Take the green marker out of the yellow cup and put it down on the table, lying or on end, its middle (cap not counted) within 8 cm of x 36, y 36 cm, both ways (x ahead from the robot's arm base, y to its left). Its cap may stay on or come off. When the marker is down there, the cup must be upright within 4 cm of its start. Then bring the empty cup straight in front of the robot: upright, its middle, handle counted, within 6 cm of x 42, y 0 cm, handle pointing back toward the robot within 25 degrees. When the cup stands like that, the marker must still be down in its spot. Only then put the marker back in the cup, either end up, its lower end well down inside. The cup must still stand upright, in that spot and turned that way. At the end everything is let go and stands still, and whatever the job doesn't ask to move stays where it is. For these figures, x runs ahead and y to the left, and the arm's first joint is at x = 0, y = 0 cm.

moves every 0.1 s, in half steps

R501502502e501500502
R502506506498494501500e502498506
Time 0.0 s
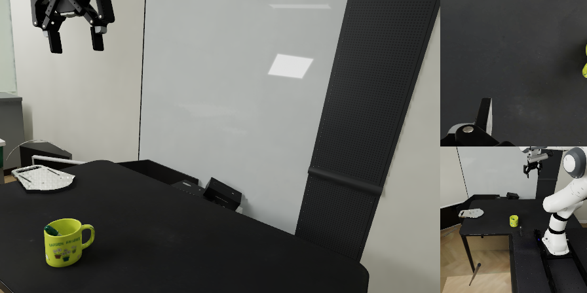C516 R435502382515599496405515528088e406436266

R503514512497488499500e503494515
R504524521496480501500e505490526
R505534530493470500500e508486538
R508546538488462501500e509484549
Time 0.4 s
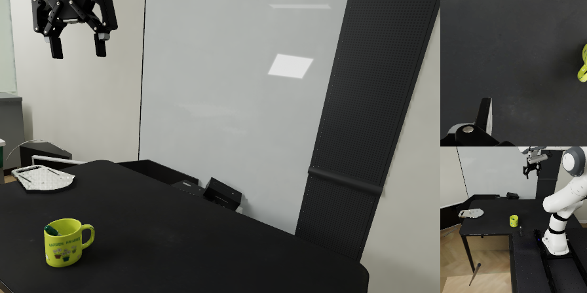C516 R435505385514599495403515519088e407435269

R511554546487454502500e512480562
R514564551487448502500e513480570
R518572556485442503500e516480578
R519580557483438504500e519482586
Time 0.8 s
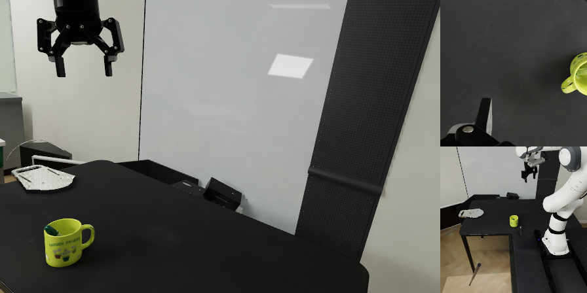C516 R435515391514599493401513493088e410433278

R519588557482432505500e521484594
R514594558483428507500e526486598
R511600560482424509500e531490602
R507606558482420512500e535494604
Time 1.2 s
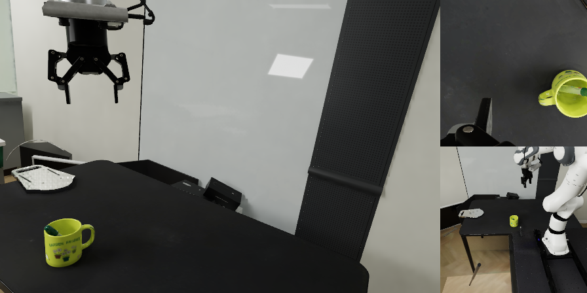C516 R435527398513599489408508463088e413431288

R503610555484418515500e539498609
R498614554485416517500e544504610
R492616553487414520500e549510609
R487618549488412522500e551516610
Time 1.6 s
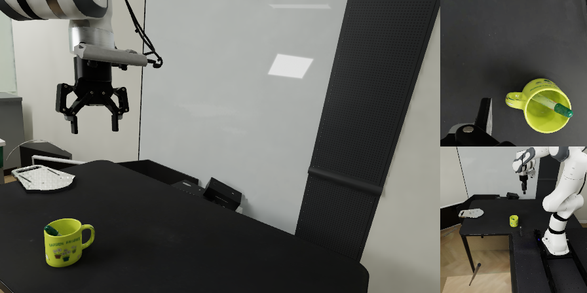C516 R434545404510599486430497428088e418431303

R480620547489412524500e553522609
R473618542491414525500e556526607
R466616539494416528500e557532604
R462612537495418529500e561536599
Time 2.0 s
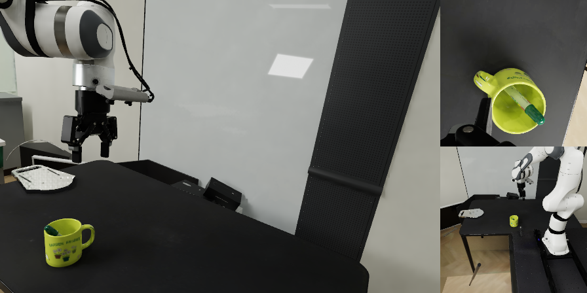C516 R429565408503599484472485405088e426434318

R461606535499420532500e564540592
R459600532501424531500e565544587
R457594529504428531500e562546579
R454588525505432530500e560548573
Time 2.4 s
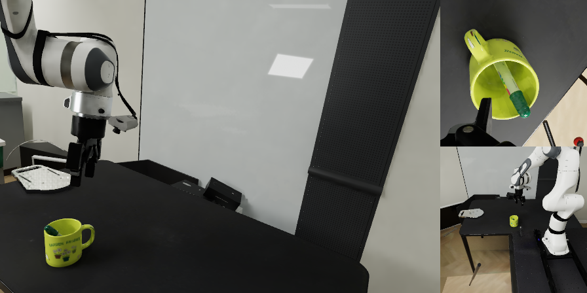C516 R422580410494598483511484402088e433439330

R453580524508436531500e558548565
R454570521510442529500e553546558
R457560519510448527500e550544551
R462552518509454525500e545540542
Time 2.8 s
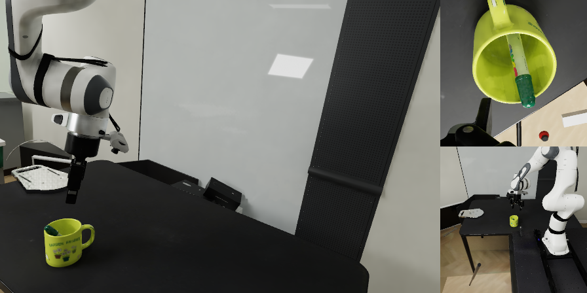C516 R415590410487598484537490408088e439445337

R466542518509460521500e540538536
R473532518509466518500e534532530
R479524516509474513500e529526522
R488514515507482510500e523518513
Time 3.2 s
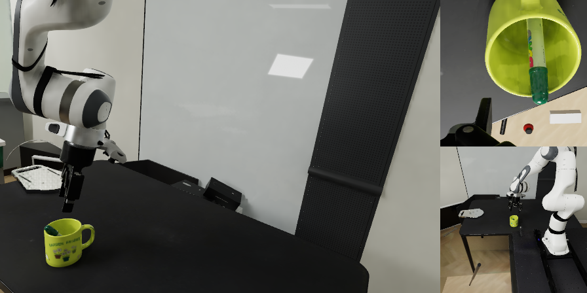C516 R410597411481597484554497416088e443449342

R494506513504488507500e517512508
R499500513503492505500
R502498513504494502500
R503496512504496502500
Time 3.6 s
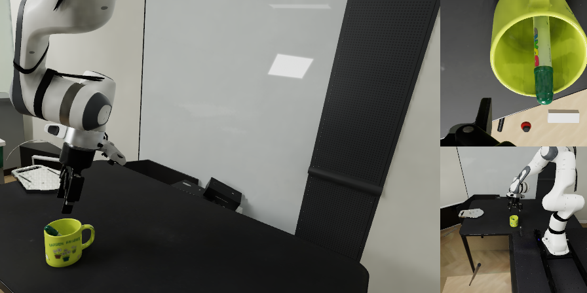C516 R409598411480597484556498417088e444450343

R504496509
R503498508
R503500505
hold
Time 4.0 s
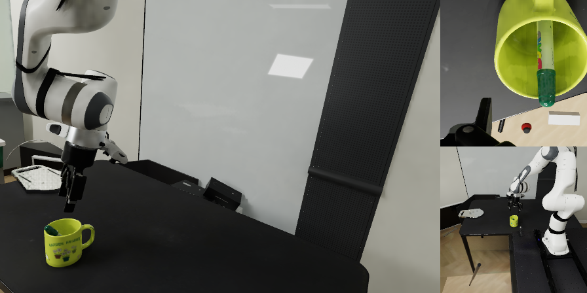C516 R410597412479597485557500418088e445450343

hold
hold
hold
hold
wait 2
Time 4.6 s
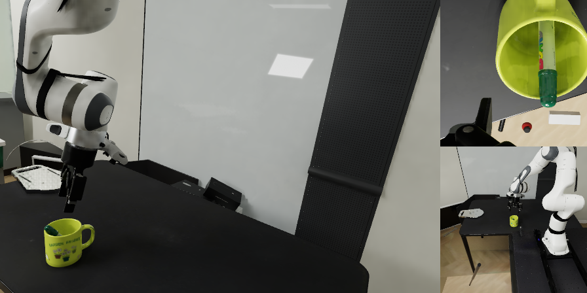C516 R410597413479597485557500418088e445451343

R486516486500502500470
R471530474500504500470
R462542465500506500473
R460542462499508498483
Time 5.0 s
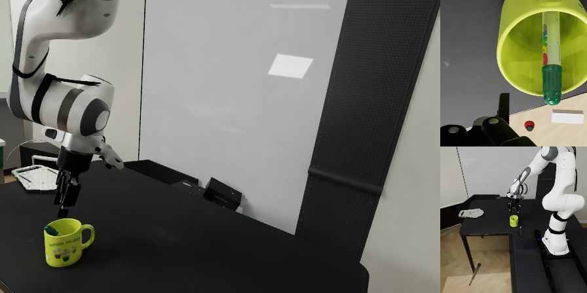C516 R406601410477596486557502418062e446452344

R472542468498506497493
R486538478497506495500
R496534486498506494500
R498530489499506496500
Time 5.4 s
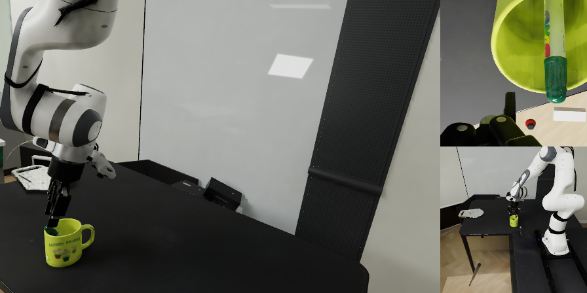C516 R403605408477596486556501417058e445454347

R499528491499506496500
R499526491499504496500
R499526491498504494500
R499520491498504494500
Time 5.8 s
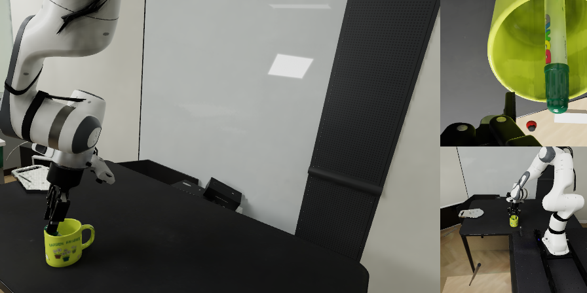C516 R403609407477596486556502417058e446456349

R498516494498504494476
R499514496499504496476
R502510499499506496479
R503508498499506496489
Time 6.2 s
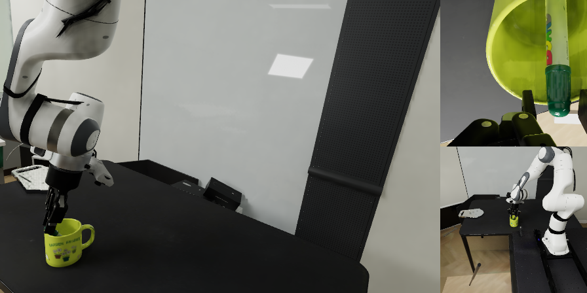C516 R402610407477596486556502417035e446457350

R503506498498504497500
R503506498498504497500
R503504498498504497500
R502504499499504496500
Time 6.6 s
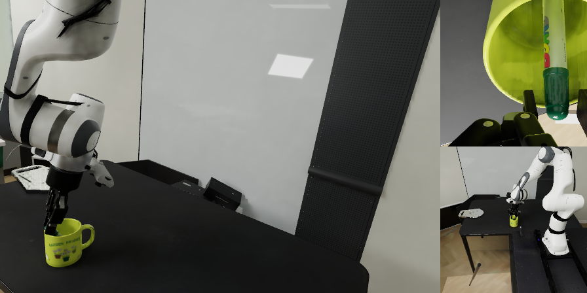C516 R403610407477596486555501417034e446457350

hold
hold
hold
R502500496
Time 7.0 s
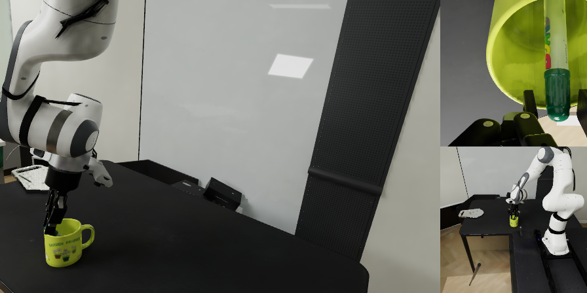C516 R402611407478597486554500416034e444457350

R504500495
R504500495
R504500495
R504498495499500498466
R503498493499500498466
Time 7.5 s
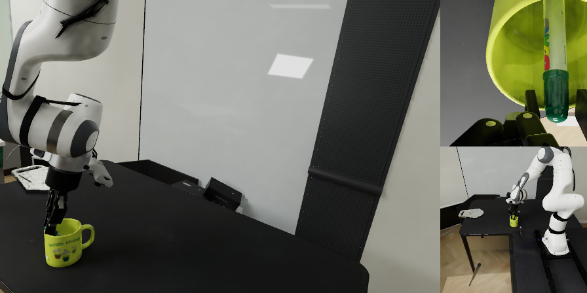C516 R402611407478597486554500416032e444457350

R501498494499500498468
R499498496498500501478
R498492497498500501483
R498486497498500501483
R493440493498500501483
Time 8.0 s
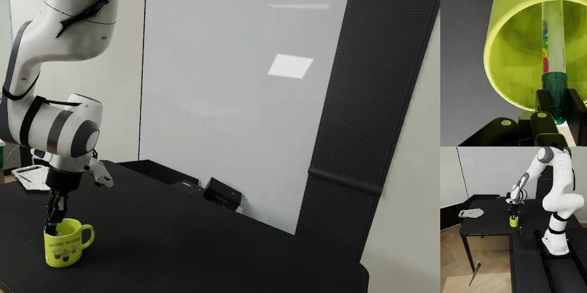C516 R403611407478597486554500416017e444457350

R488394489
R482350483
R484324479
R497364478
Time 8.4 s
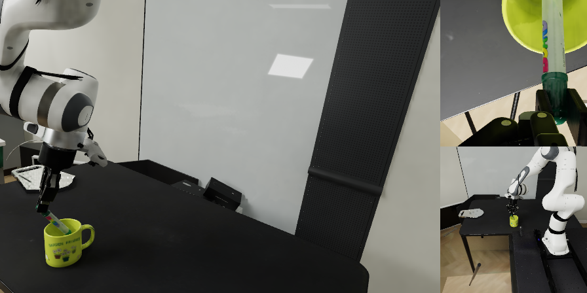C516 R398594407477596486553501415017e442448341

R506414477499496496490
R510460479
R504484485
R502490492497496507490
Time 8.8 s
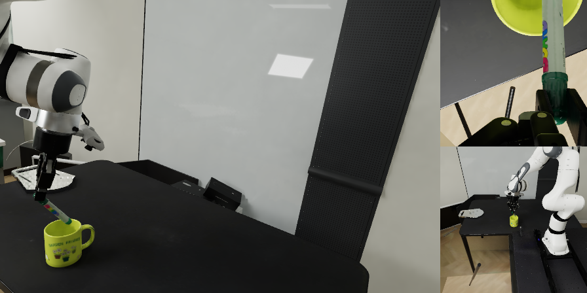C516 R399587404481597487553499416017e437442333

R500490500497498507490
R499488503499498506490
R498490504
R496492505
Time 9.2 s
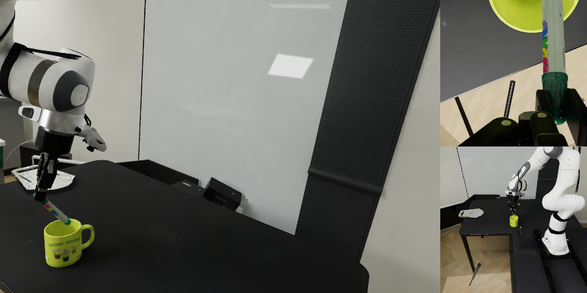C516 R400587404479597486554500416017e438441333

R496494505
R499496506
R501498504
hold
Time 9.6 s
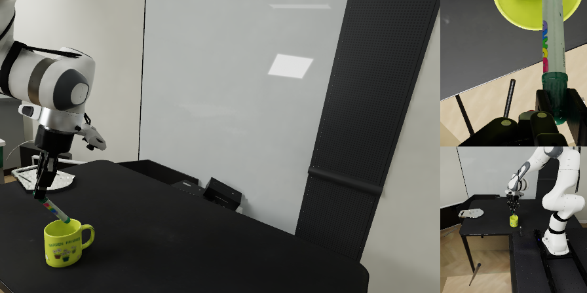C516 R399586404478597486554500416017e438441332

hold
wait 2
R476502514506504487490
R449502529511506473490
R446502531514508471490
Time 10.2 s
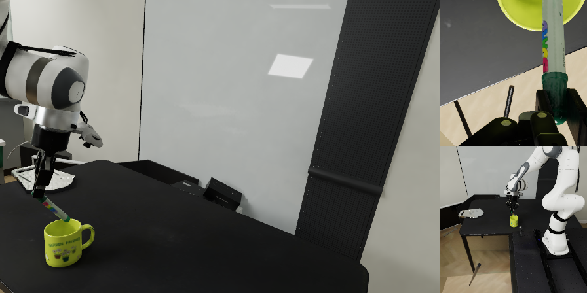C516 R397586406483598487554498416017e435442334

R428508540520510465490
R426516544522514461490
R443518540521512467490
R437532542522514468490
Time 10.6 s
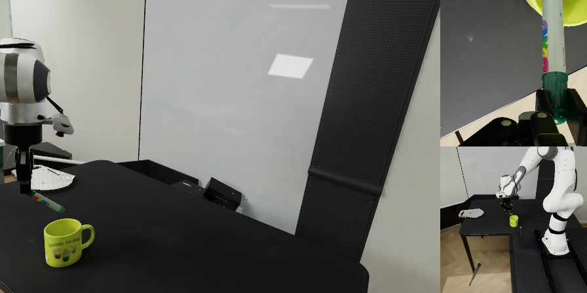C516 R387587410502600495550495414017e425442336

R436546545523514466490
R446550538518514473490
R441570534517514472490
R442584536517514467490
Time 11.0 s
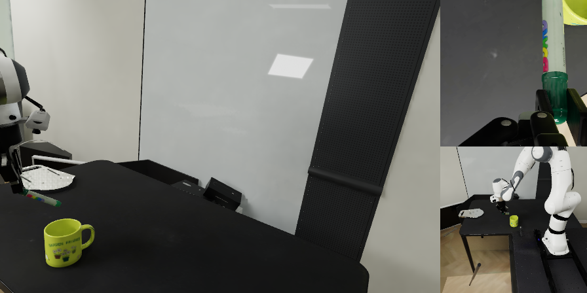C516 R380590415518598505545496411017e417446341

R454578533514512471490
R452592529517512467490
R455600530519512463490
R464592526516510470490
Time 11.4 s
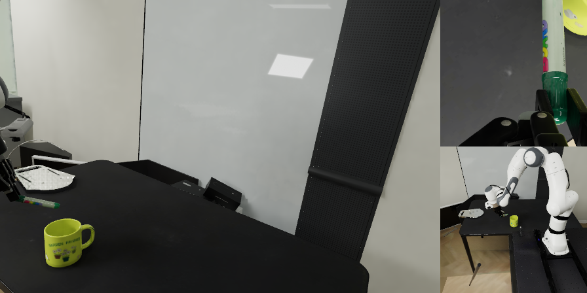C516 R375597418533594510540496408017e408452347

R462602523518510469490
R465610523520512465490
R473598520518510469490
R473610518517508472490
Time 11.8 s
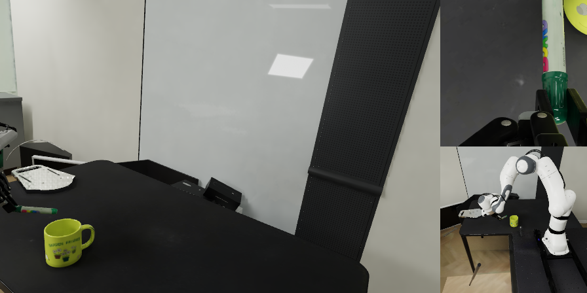C516 R372607420549586515534496406017e397463353

R477614515515506476490
R482614517514506478490
R486594514512502485490
R488588511509500492490
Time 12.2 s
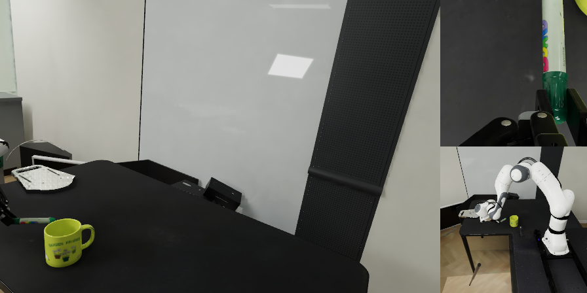C516 R369619421559579517531497405017e388475357

R491578508507500496490
R494572506506500498490
R495568503
R494564502506498498490
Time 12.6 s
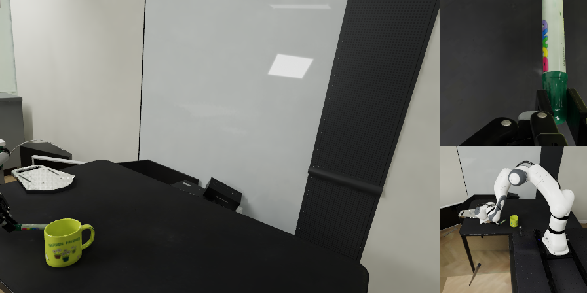C516 R369624423560579517530498405017e386481359

R492562498504496499490
R491560497504496499490
R492558496
R492558496
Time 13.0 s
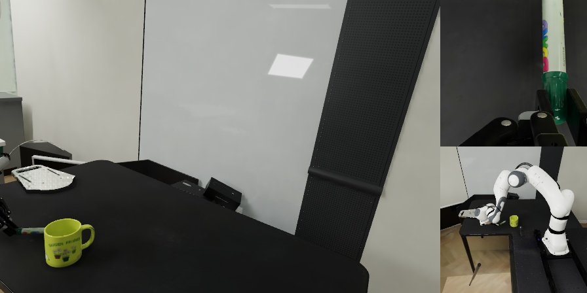C516 R369627423560578517530498405017e385483360

R492552496
R492548496504498499490
R492542496504498499490
R494540494504496499490
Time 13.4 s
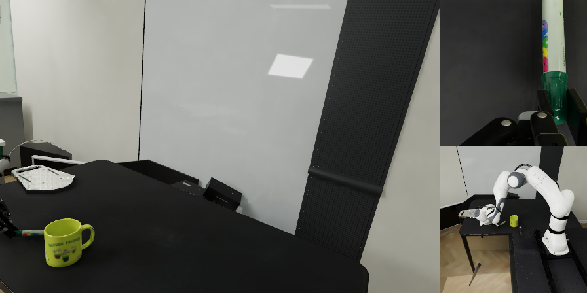C516 R368629423560578517530498405017e385485360

R496538493504496499523
R496536493504496499523
R496534493504498499523
R493526497504498502515
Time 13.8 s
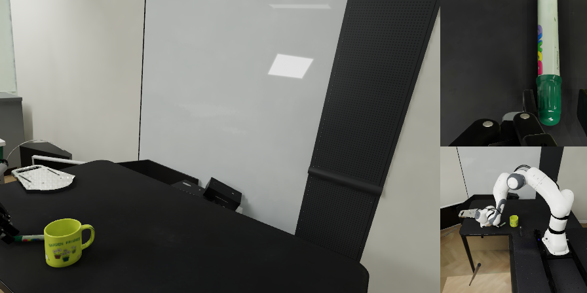C516 R369632422561577518530498405035e384487360

R493516500502498503506
R495506503
R499498503
hold
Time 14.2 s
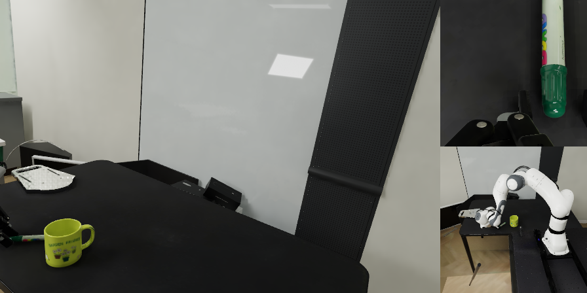C516 R368634423560577520531500405041e383489360

hold
R501496497
R501496497
R501496497
R501496497
R501496497
R501496497
R501496497
R503458491497504507506
R506418484498506511506
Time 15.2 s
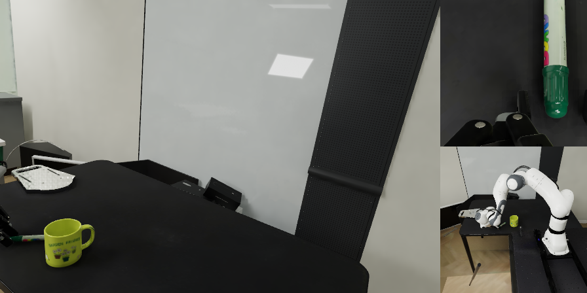C516 R367634423560578520531500405042e383488360

R529390468495514525500
R554374455493520536500
R584380439491524544500
R608390428489524548500
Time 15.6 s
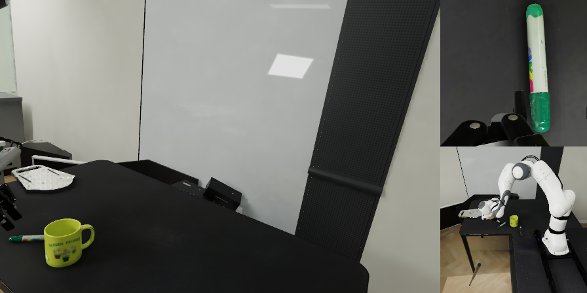C516 R373618421546588514522505403047e396470357

R612412423488522544500
R607430422489518541500
R588444430490516535500
R578454434490514533500
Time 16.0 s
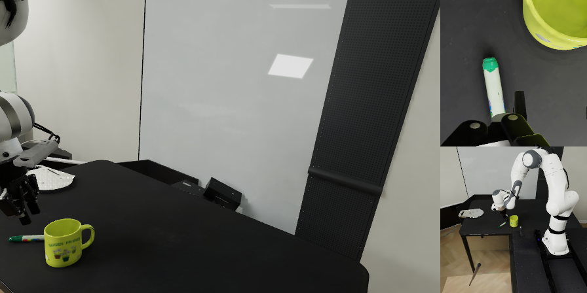C516 R387610415529595508512504401047e411456352

R573460440492514532500
R570464446494514530500
R553470460496510522500
R544476466496508519500
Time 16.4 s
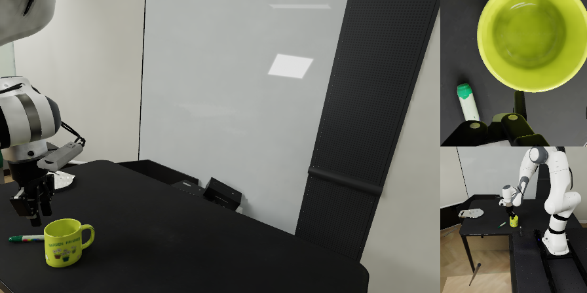C516 R399605408514599503503502400047e423449346

R536480471497506517500
R531484475497504514500
R529484478496504512500
R527486482498504511500
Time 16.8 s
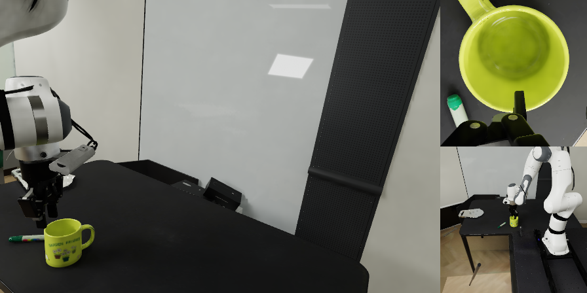C516 R404604405507600501499501400047e428447343

R522486486499504510500
R518488488498502508500
R518488488498502508500
R517488489498502508500
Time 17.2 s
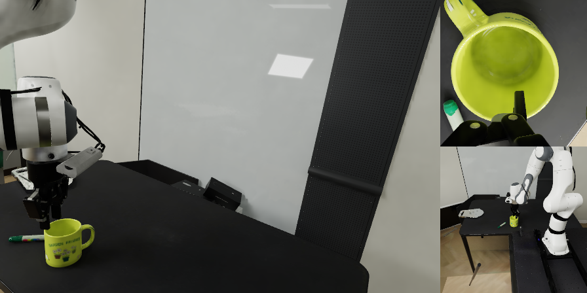C516 R407604403502600500497500400047e431447342

R516488492499502506500
R512490492
R507490496
R501490497
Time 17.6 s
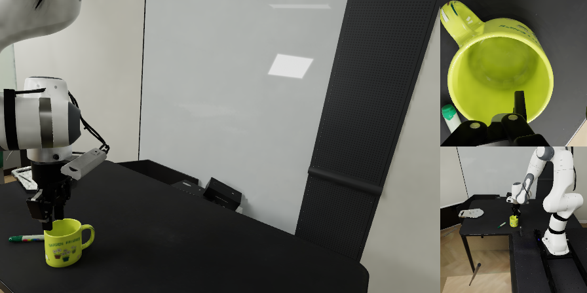C516 R408603403500600500496500400047e433446341

R499490498
R502490499
R502490499
R503492498
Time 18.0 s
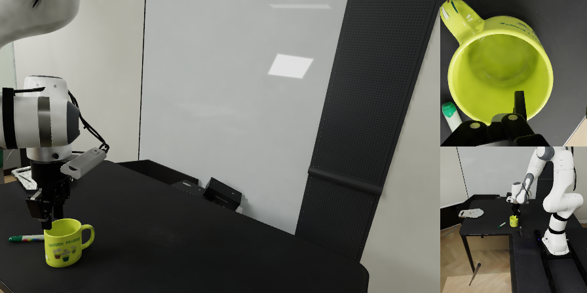C516 R408603403500600500496500400047e432446341

R503494498
R503496498
R502500499
hold
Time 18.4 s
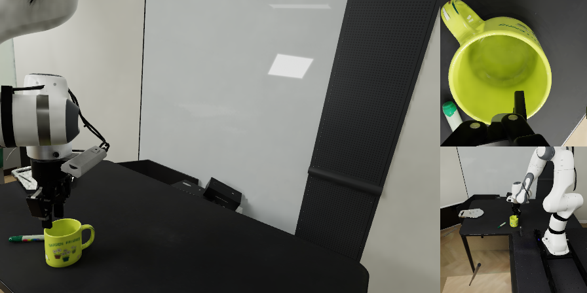C516 R408602402500600500496500400047e432445340

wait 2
R500532500
R501562497
R499574498
R494594502
R489600509
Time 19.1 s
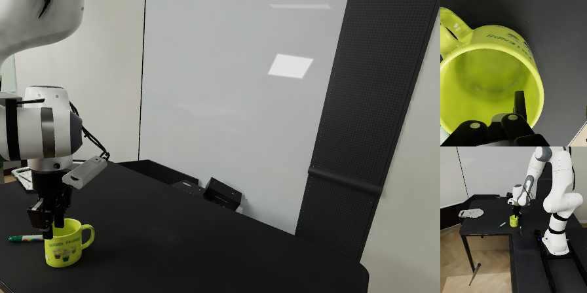C516 R410609400500600499498499400047e432449345

R491584516
R491562518
R493542519
R495526518503502501460
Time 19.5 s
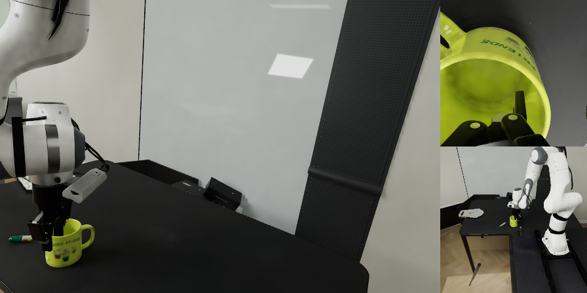C516 R409616400500600498497498400045e431454351

R496518515503502498460
R496516512502502499460
R496516512502502499466
R495516511502502499476
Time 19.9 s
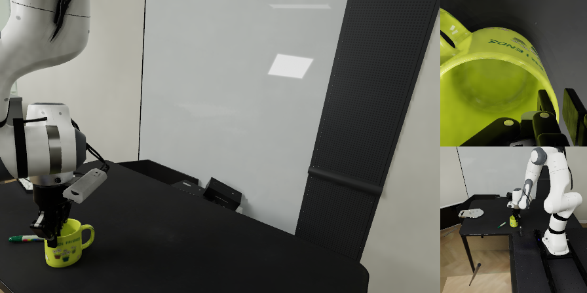C516 R409617402500600500497500400010e431455351

R497514507502502499486
R499512498500502500494
R498510497498502501494
R498502497498502501494
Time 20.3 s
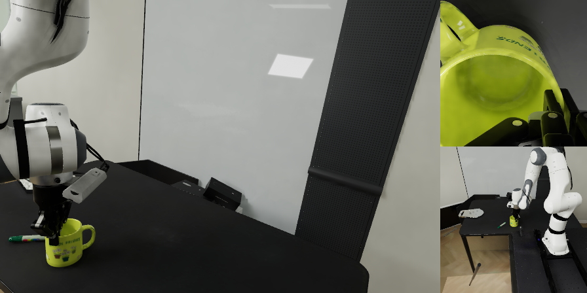C516 R409617402500600500497500400006e430455352

R498492497
R498460497
R498428497
R502428496
R513436494
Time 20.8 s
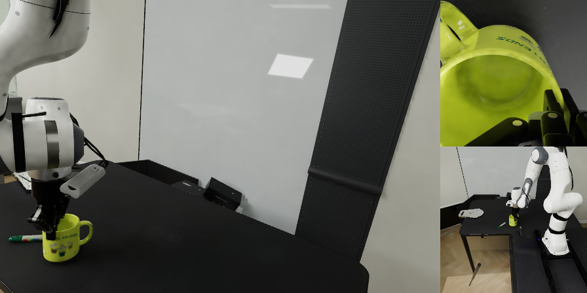C516 R406613404498600501495500400006e432454350

R518450488
R517464482498496497495
R514470481498496497495
R512472482498496497495
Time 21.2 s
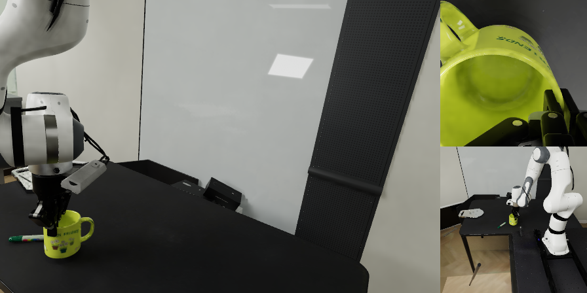C516 R407611403499600500495500400006e432451348

R511474488
R508476494
R506484498
R503492501
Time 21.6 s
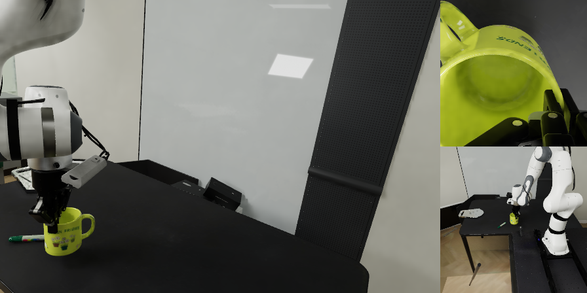C516 R409608402500600500497500400006e432449344

hold
R497506502
R497508502
R498508504
R498508504
R498508504
R498508504
R498506504
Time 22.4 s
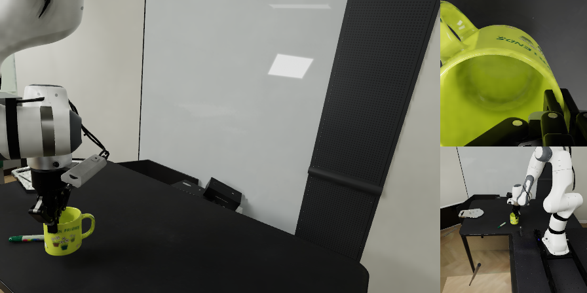C516 R409607401500600500497500400006e432448344

R497506507
R498504508
R498502508
R499500506
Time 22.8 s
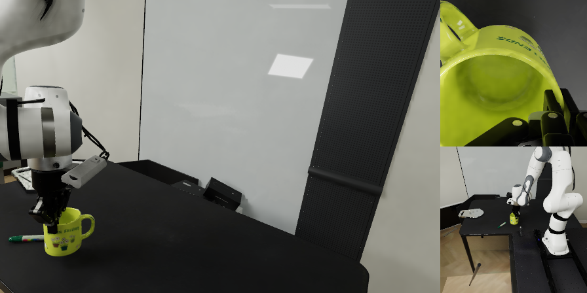C516 R409608402500600500497500400006e432449345

hold
hold
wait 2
R513494498500516500495
R525488498500534500495
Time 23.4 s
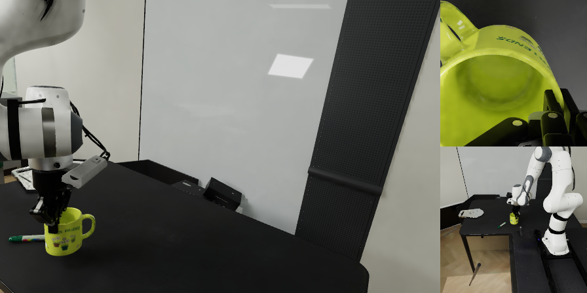C516 R409608402500600500494500400006e432449345

R537484497500548500495
R544478495502556499495
R549474494502558499495
R549472491502560499495
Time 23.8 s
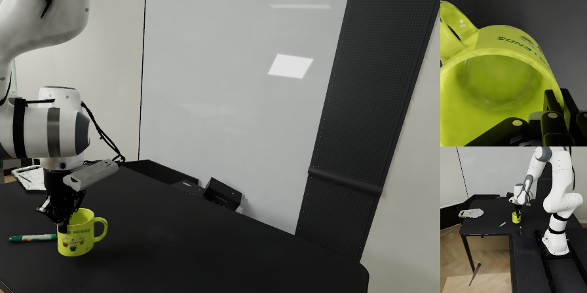C516 R415608403499600499469499405006e433448344

R549472487502560499495
R548472482502562499495
R548474482502562499495
R547476481502562499495
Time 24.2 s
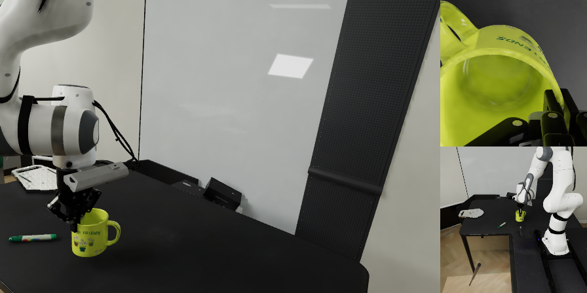C516 R422606403499600499442499418006e434447342

R548478482502560499495
R548478482502560499495
R548480482501560497495
R548482482501562497495
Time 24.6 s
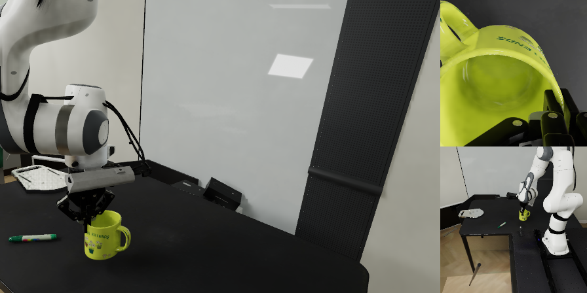C516 R429605403499600499421499438006e434446340

R548482482501562497495
R547484483502562499495
R544484483502560499495
R542486484502560499495
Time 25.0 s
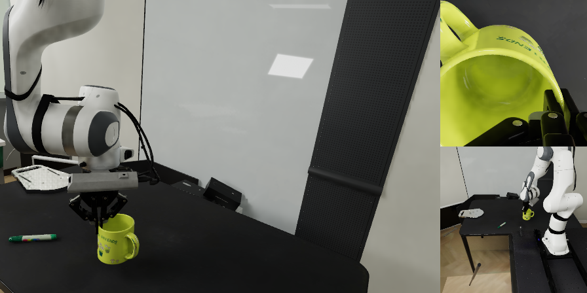C516 R437605402499600499407499464006e435446340

R542488484501560497495
R542488484501560497495
R541490485501562497495
R539490486502562499495
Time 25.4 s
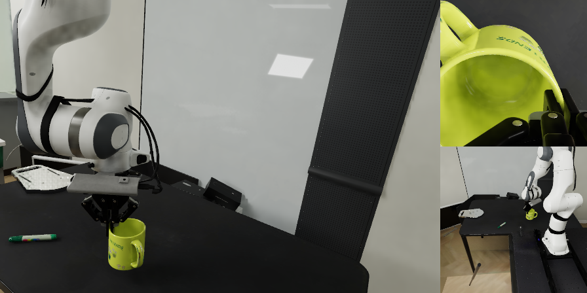C516 R444605401500600499401499489006e436446340

R538492489502560499495
R538494489502560499495
R541498490499560498495
R539500491499560498495
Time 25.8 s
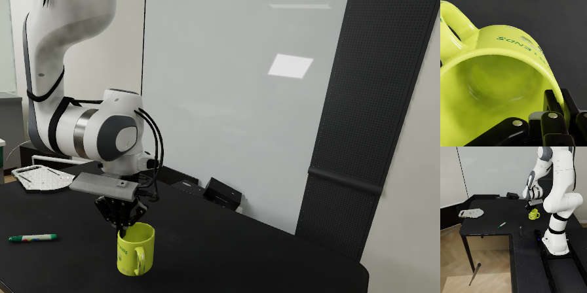C516 R451605400500600500402500521006e436446340

R541504492500560500495
R540508495500562500495
R540514495500562500495
R541518497497562499495
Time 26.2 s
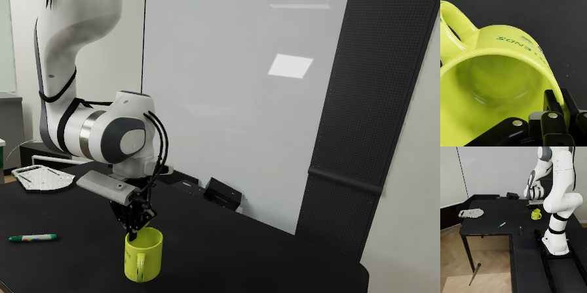C516 R458605399500600501413499549006e437446340

R539522498497560499495
R538524499497560499495
R538528499498560501495
R538530499498560501495
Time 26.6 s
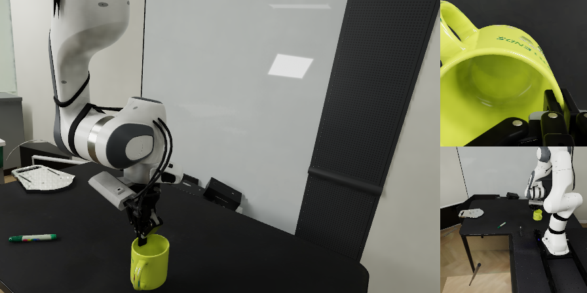C516 R464608399500600500428499569006e438448342

R538536499499558498495
R538540499499556498495
R531546499499540498495
R523550499497524499495
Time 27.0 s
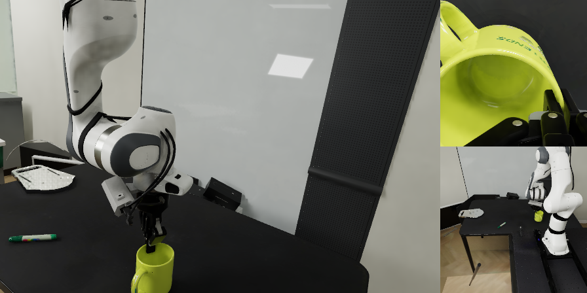C516 R470613399500600500449500586006e440452347

R514540500497514499495
R509528499498510501495
R507516500500508500495
R506508498500506500495
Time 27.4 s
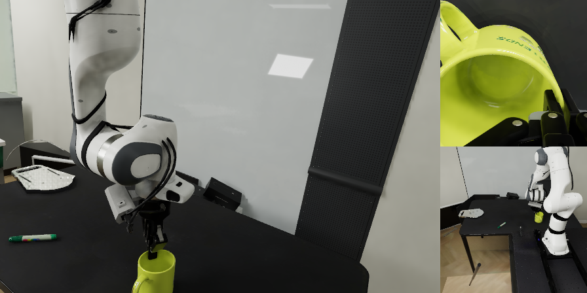C516 R471617399500600500451500587006e441455350

R503504498500506500535
R502502496500506500535
R502502496498504501533
R501504494498502501523
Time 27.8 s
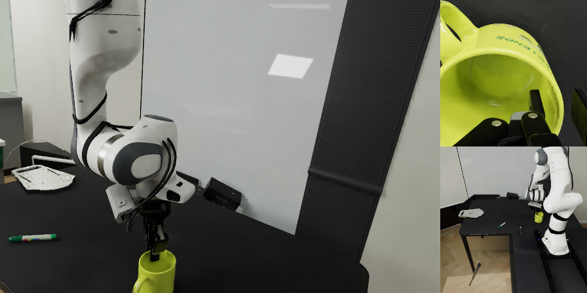C516 R471617400501600500452500588031e441455350

R500482493498502501514
R498460494498500501505
R497414495
R491372494
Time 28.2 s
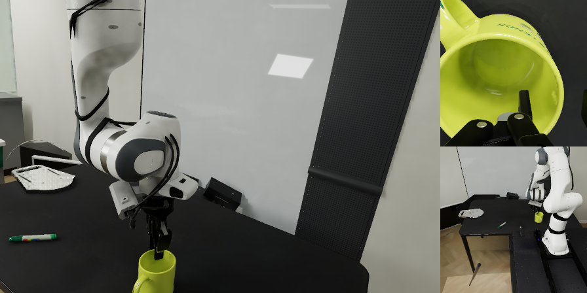C516 R474613401501600501454500589041e440453347

R485386488
R478414481
R476454475
R478484471494498502500
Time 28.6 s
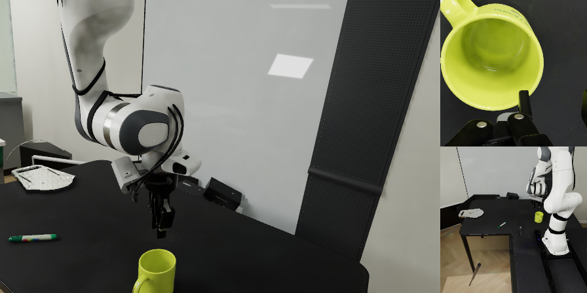C516 R473600402500600502454498589041e437446340

R483496475494498502500
R484498479494498502500
R488494486
R491492494
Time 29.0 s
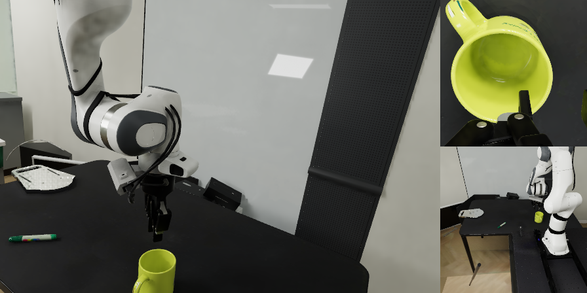C516 R472601399500600500453500588041e436445339

R496490498
R499492498
hold
hold
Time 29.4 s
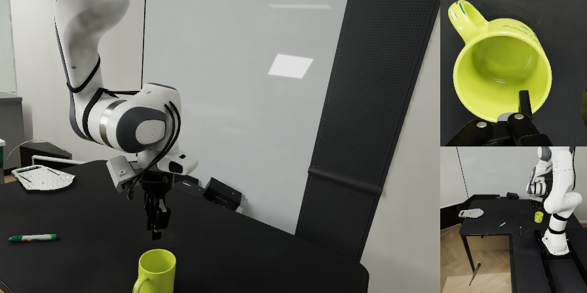C516 R471600399500600500453500588041e435444338

hold
R501504502
R501504502
R501504502
R501504502
R501504502
R501504502
R501504502
R491506508499490498500e498504508
R463514527494468499500e487512520
R417524553487434499500e471524539
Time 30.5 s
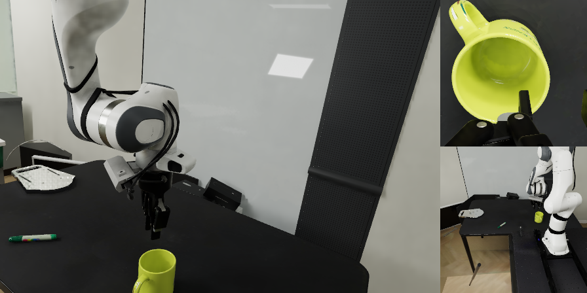C516 R469600399500600498447502585041e434445339

R366538577478396500500e447538561
R320552593470362498500e423556580
R286566597462334494500e399572591
R266576588456312488500e374588593
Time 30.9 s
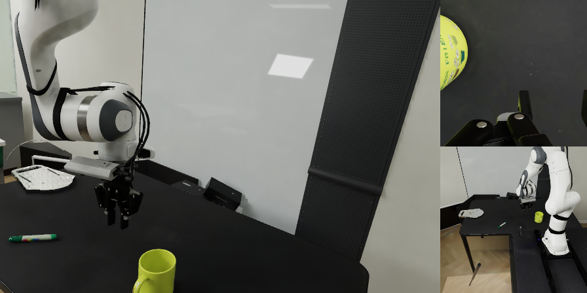C516 R441604409508599486405512530041e423450346

R258580577450298483500e354600585
R257580565445294474500e337610570
R262574557443296465500e328616549
R269566553446304459500e326620527
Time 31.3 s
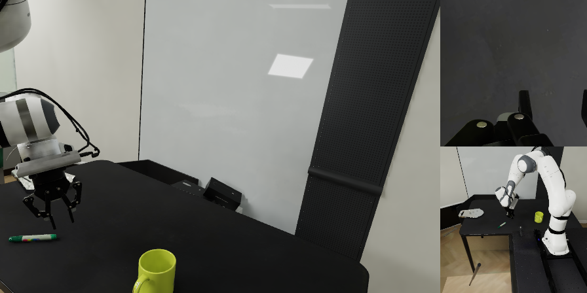C516 R403613416539591485430518431041e401461353

R279556546450318454500e333618505
R294546541456340452500e348612488
R316536533465366454500e370602478
R350530527472394461500e399588478
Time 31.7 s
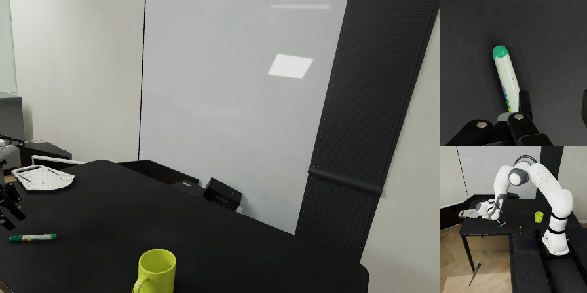C516 R373617418563577511506509401041e380474350

R396524524480428470500e433568487
R444522520486458483500e465548497
R476520518490480492500
R491518516492490498500
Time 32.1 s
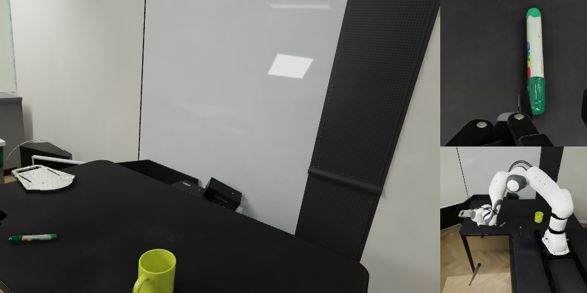C516 R363618420567571522529503404041e372479348

R494516509493494500500
R492516506493494500500
R489516502493494500500
R490516499496496501500
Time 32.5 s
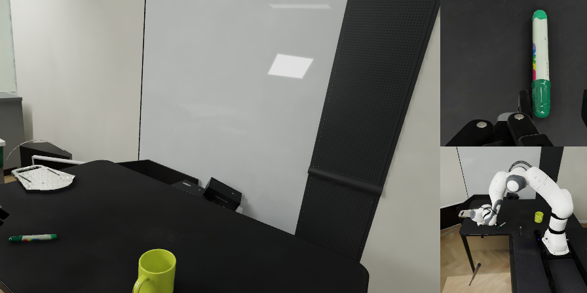C516 R364618421567571522531501405041e372480348

R492514498
R493510497
R494506499
R497500499
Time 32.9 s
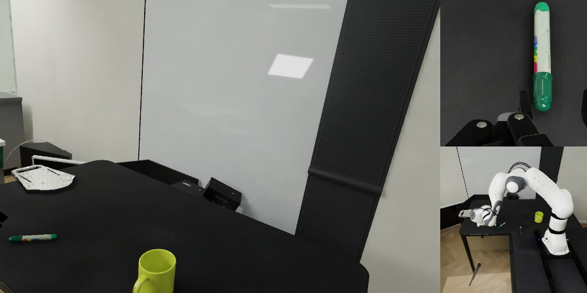C516 R363620421567571522531500405041e372481349

hold
hold
hold
hold
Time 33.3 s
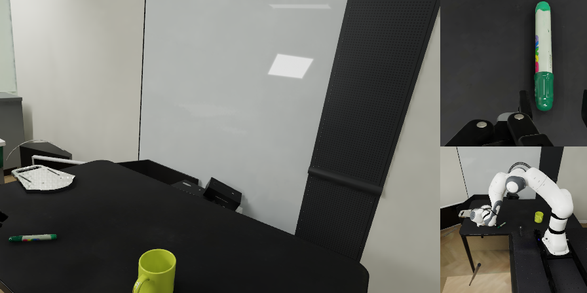C516 R363620421566572522531500405041e372482350

R501498497
R499498496
R501498497
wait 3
R517526503498502501500e502516511
R546578515498506501500e507556532
R561606520498508501500e510576541
R551598519501508502500e508572538
R528572520
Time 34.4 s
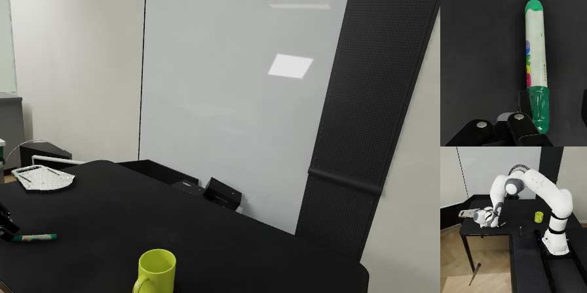C516 R371630421567572517527497404041e374487353

R503540519506500501500
R487516516507498500500
R483508514507498500500
R489508512507498500500
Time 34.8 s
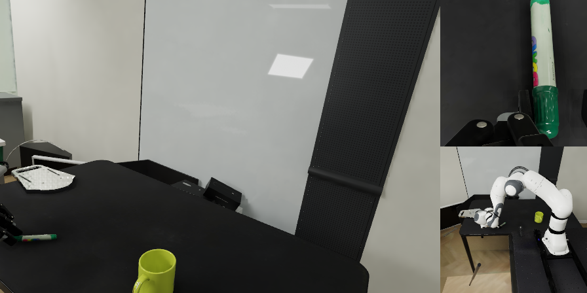C516 R371632423567573517527498404041e374490354

R494508509506500498500
R499510506
R501508502
R501504502
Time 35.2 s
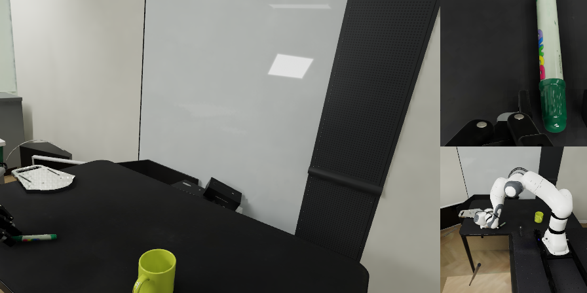C516 R370634423567572519527499404041e374491355

R504498502
R504496502
R504496502
R503496501
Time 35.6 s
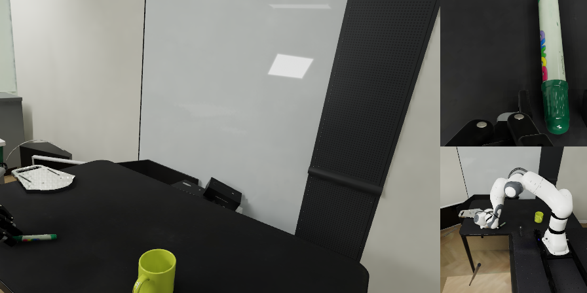C516 R370634424567572519527500404041e373492354

hold
hold
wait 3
R501498497498500501460
R501496497498500501460
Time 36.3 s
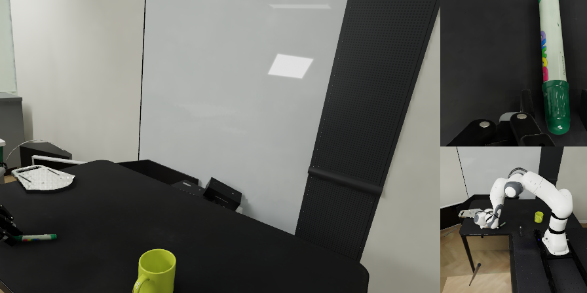C516 R370634424567572519527500404033e373492354

R501498497498500501462
R501498497498500501472
R501498497498500501483
R501496497498500501483
R501456497498500501483
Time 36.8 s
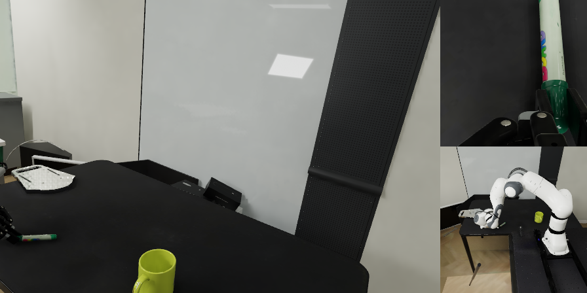C516 R370634424567572519527500404017e373491354

R501414497
R502368496
R506336491
R508370483
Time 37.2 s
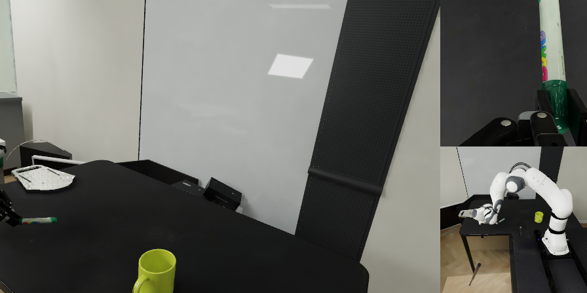C516 R369618427567571520528502404017e375482352

R509416477
R510464472
R508494473
R507506478
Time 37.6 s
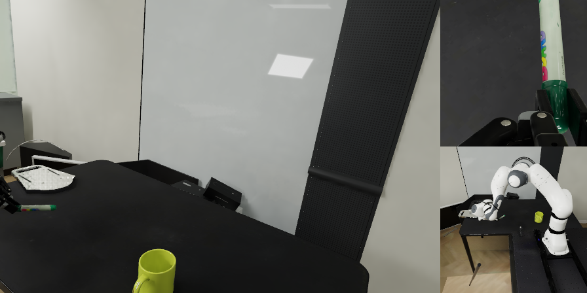C516 R370611425567571520528501404017e377474349

R503504483
R501500490
R499498496
R500496500
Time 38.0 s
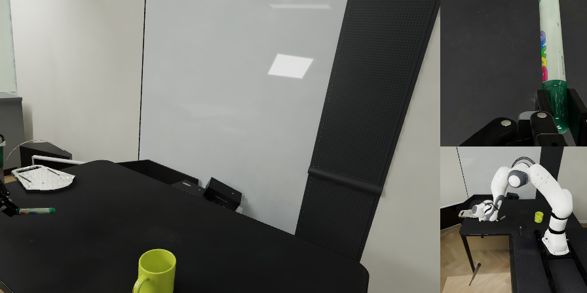C516 R370612423567572519528500404017e377474349

R501494502
R501496502
hold
hold
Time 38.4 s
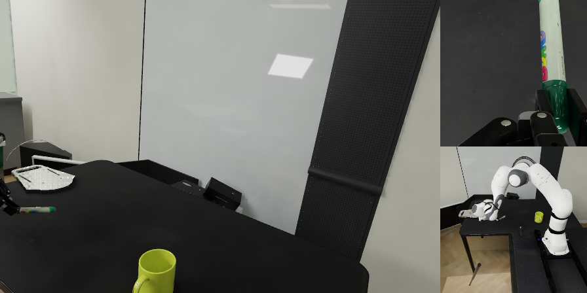C516 R370611424567572519527500404017e378474349

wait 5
R506500501e500500500
R519498497497506502490e508494502
R542494494490512507490e522484504
R567488492484520513490e539470508
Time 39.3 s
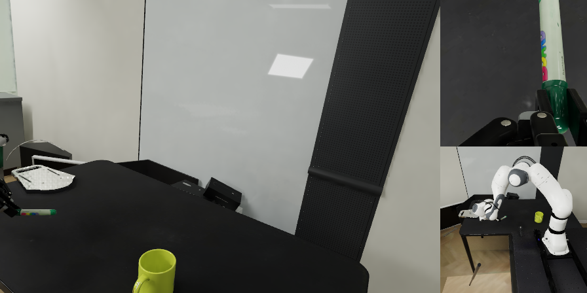C516 R373611422567573514524497403017e380473350

R592482490479526519490e557458510
R608476486476530528490e573446509
R617472480477534537490e587436505
R623468476479540545490e596428496
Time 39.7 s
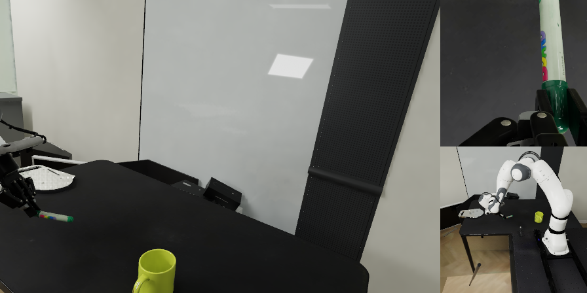C516 R386609420560580495510486401017e387468352

R627460471483542550490e602422487
R629454470489546555490e607420477
R630448471497548557490e608418464
R632442475507550558490e609418451
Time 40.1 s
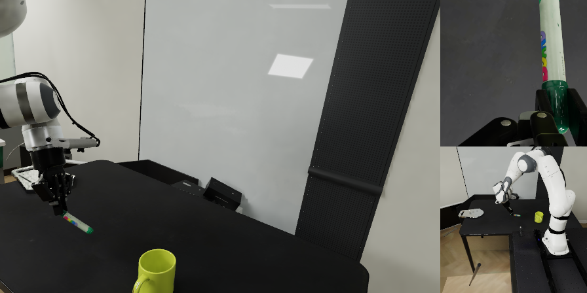C516 R408603416529592473487476404017e405457350

R637438474518550556490e606420439
R639434475525552553490e599422429
R644432471533552546490e592426418
R647432468537552538490e581432413
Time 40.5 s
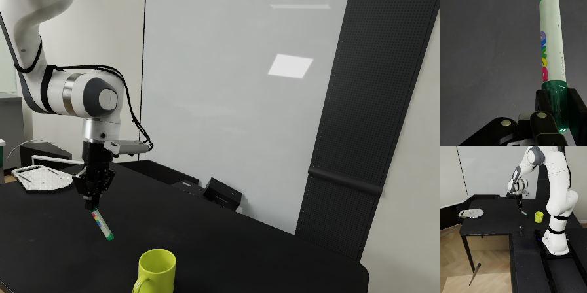C516 R430594412495598479467478408017e420447343

R648434462539552529490e571438408
R643436455542550523490e558444406
R635442451539548515490e547452409
R626448448537544509490e536458414
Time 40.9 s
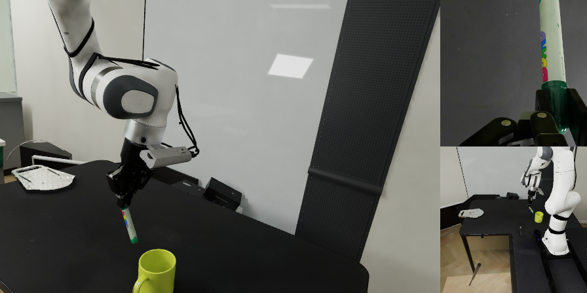C516 R451586406478598501446488417017e429440331

R612454448531540503490e526466420
R593460453526534500490e517472431
R574468460521526498490e511478445
R553476475515518497490e505486461
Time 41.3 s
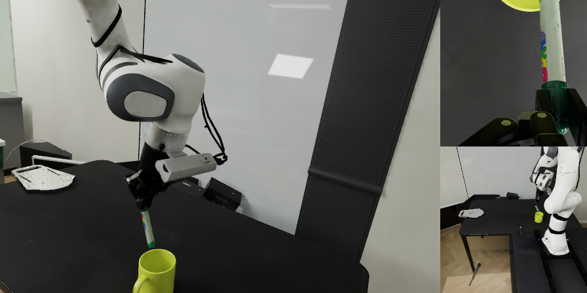C516 R464582399476596516433496426017e433436323

R534484487509510496490e503492476
R522490497506506494490
R518492502506504494490
R518494505504502495490
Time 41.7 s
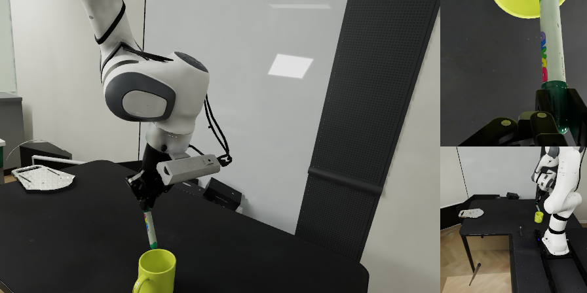C516 R465581397476595519431497427017e433435320

R516494506504502495490
R518494505504502495490
R515494504
R511496502
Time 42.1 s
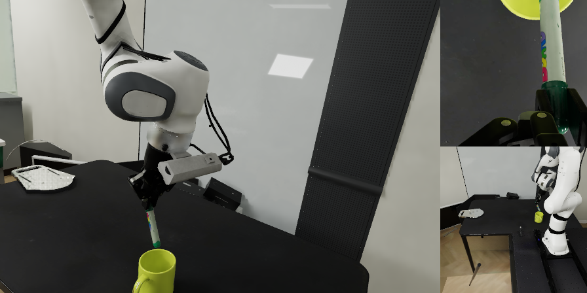C516 R467580398478596520431499428017e433435320

R507498500
hold
hold
hold
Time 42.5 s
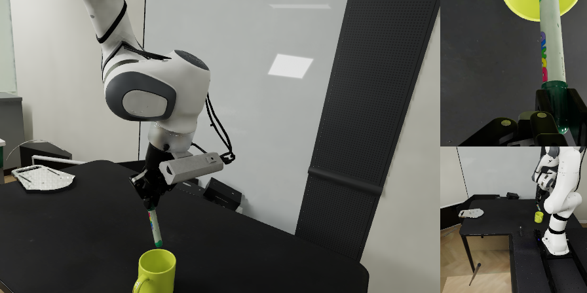C516 R468580398479596521431500428017e433435320

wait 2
R502530499
R504560495
R509584492
R513606491
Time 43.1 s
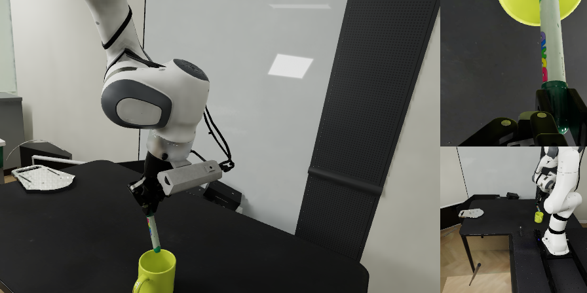C516 R467585396478595523430501429017e434437324

R516614494493498497490
R518608502494498499490
R517590511
R518576512
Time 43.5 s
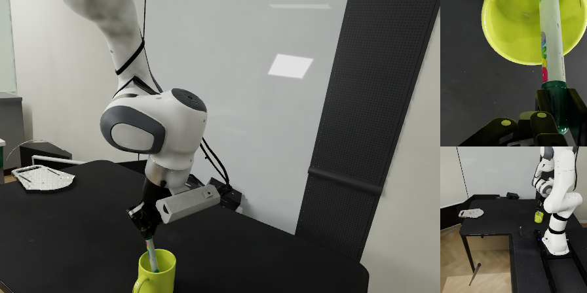C516 R468598394478595521430500428017e437442334

R517564515
R514556514
R513548513
R511544512
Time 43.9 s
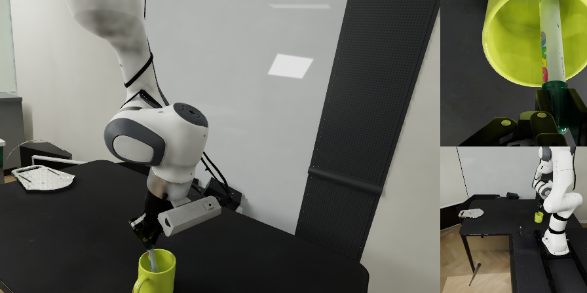C516 R469604393478595521431500428017e439446339

R511540512
R511538512
R511538512
R509536511
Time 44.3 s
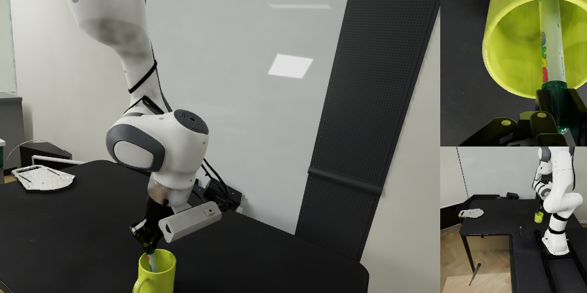C516 R470606393478595521431500428017e440447341

R508530512
R508526512
R506522513
R506520513
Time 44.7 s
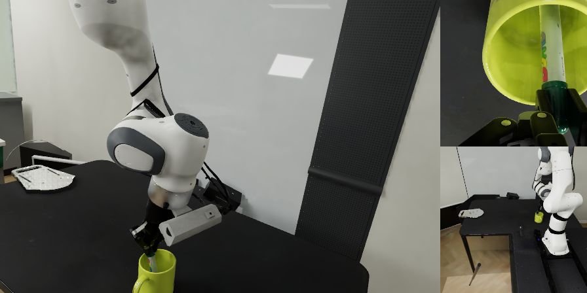C516 R470608393478595520431500428017e441449342

R506518513499500498517
R505518511499500498517
R506516508499500498517
R504514507500500500510
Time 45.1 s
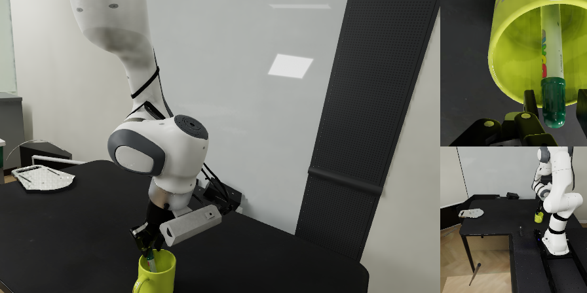C516 R470609394479596520431500428034e441450343

R504508502
hold
hold
R498494501
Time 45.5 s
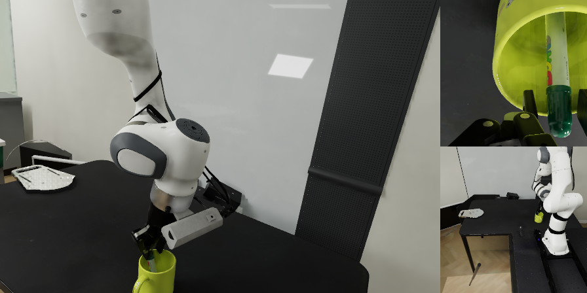C516 R471611395479596520431500428034e442451345

R496494501
R496494501
R497494499
R497494499
R497494499
R497494499
R497494499
R505452489500500500511
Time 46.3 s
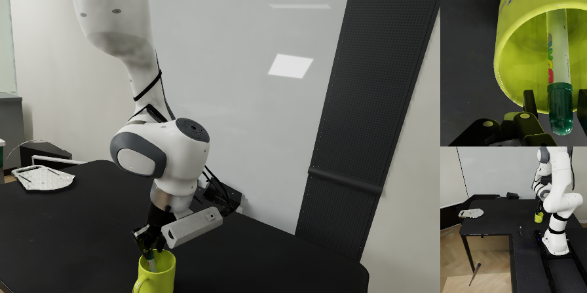C516 R471610395479596520431500428036e442450343

R514412481500500500511
R528376462498502501540
R532354450499502503540
R512386453499504506540
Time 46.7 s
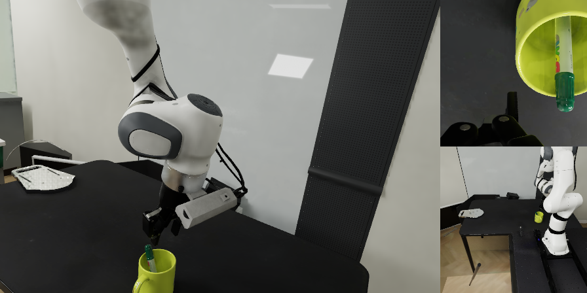C516 R478599393481596520432502427056e440444336

R493428464499504506532
R476468475497502507523
R473496482494500506514
R478506486492500506505
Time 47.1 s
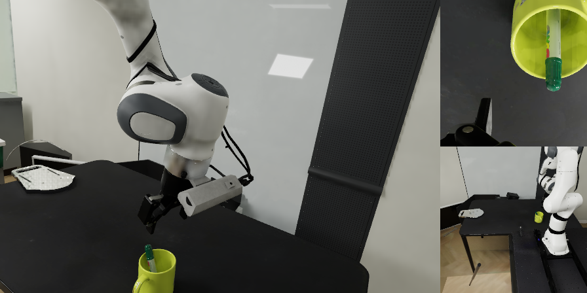C516 R478589390481595523431503428088e438438325

R483506489492500506500
R491504494495502503500
R496502498
hold
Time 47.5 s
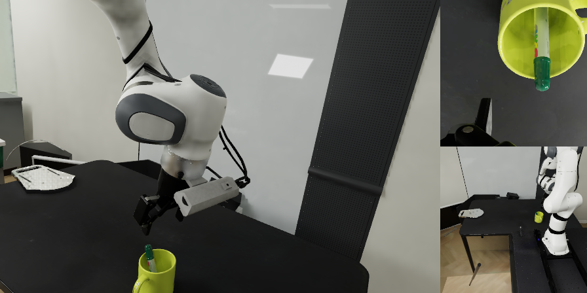C516 R477589389479596521431500428088e437438326

hold
hold
hold
hold
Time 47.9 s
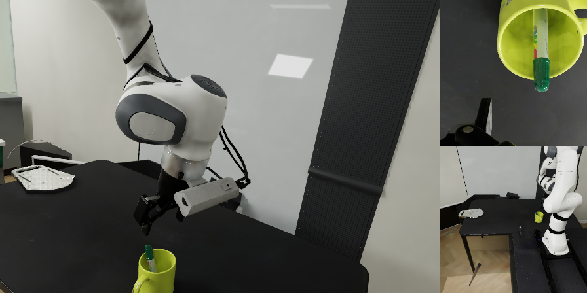C516 R477589389479596520430500428088e437438326

hold
hold
hold
hold
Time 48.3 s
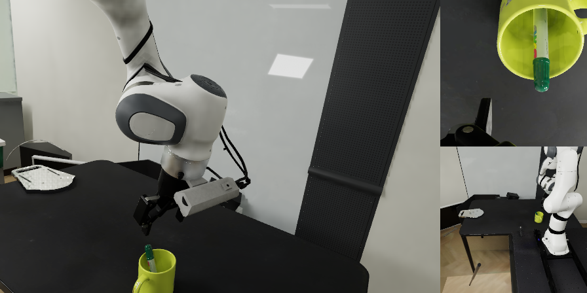C516 R477589389479596520430500428088e437438326

hold
hold
hold
hold
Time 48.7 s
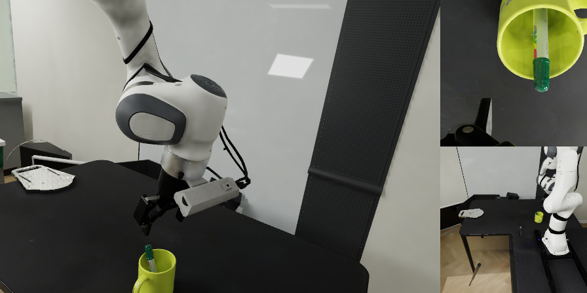C516 R477589389479596520430500428088e437438326

done
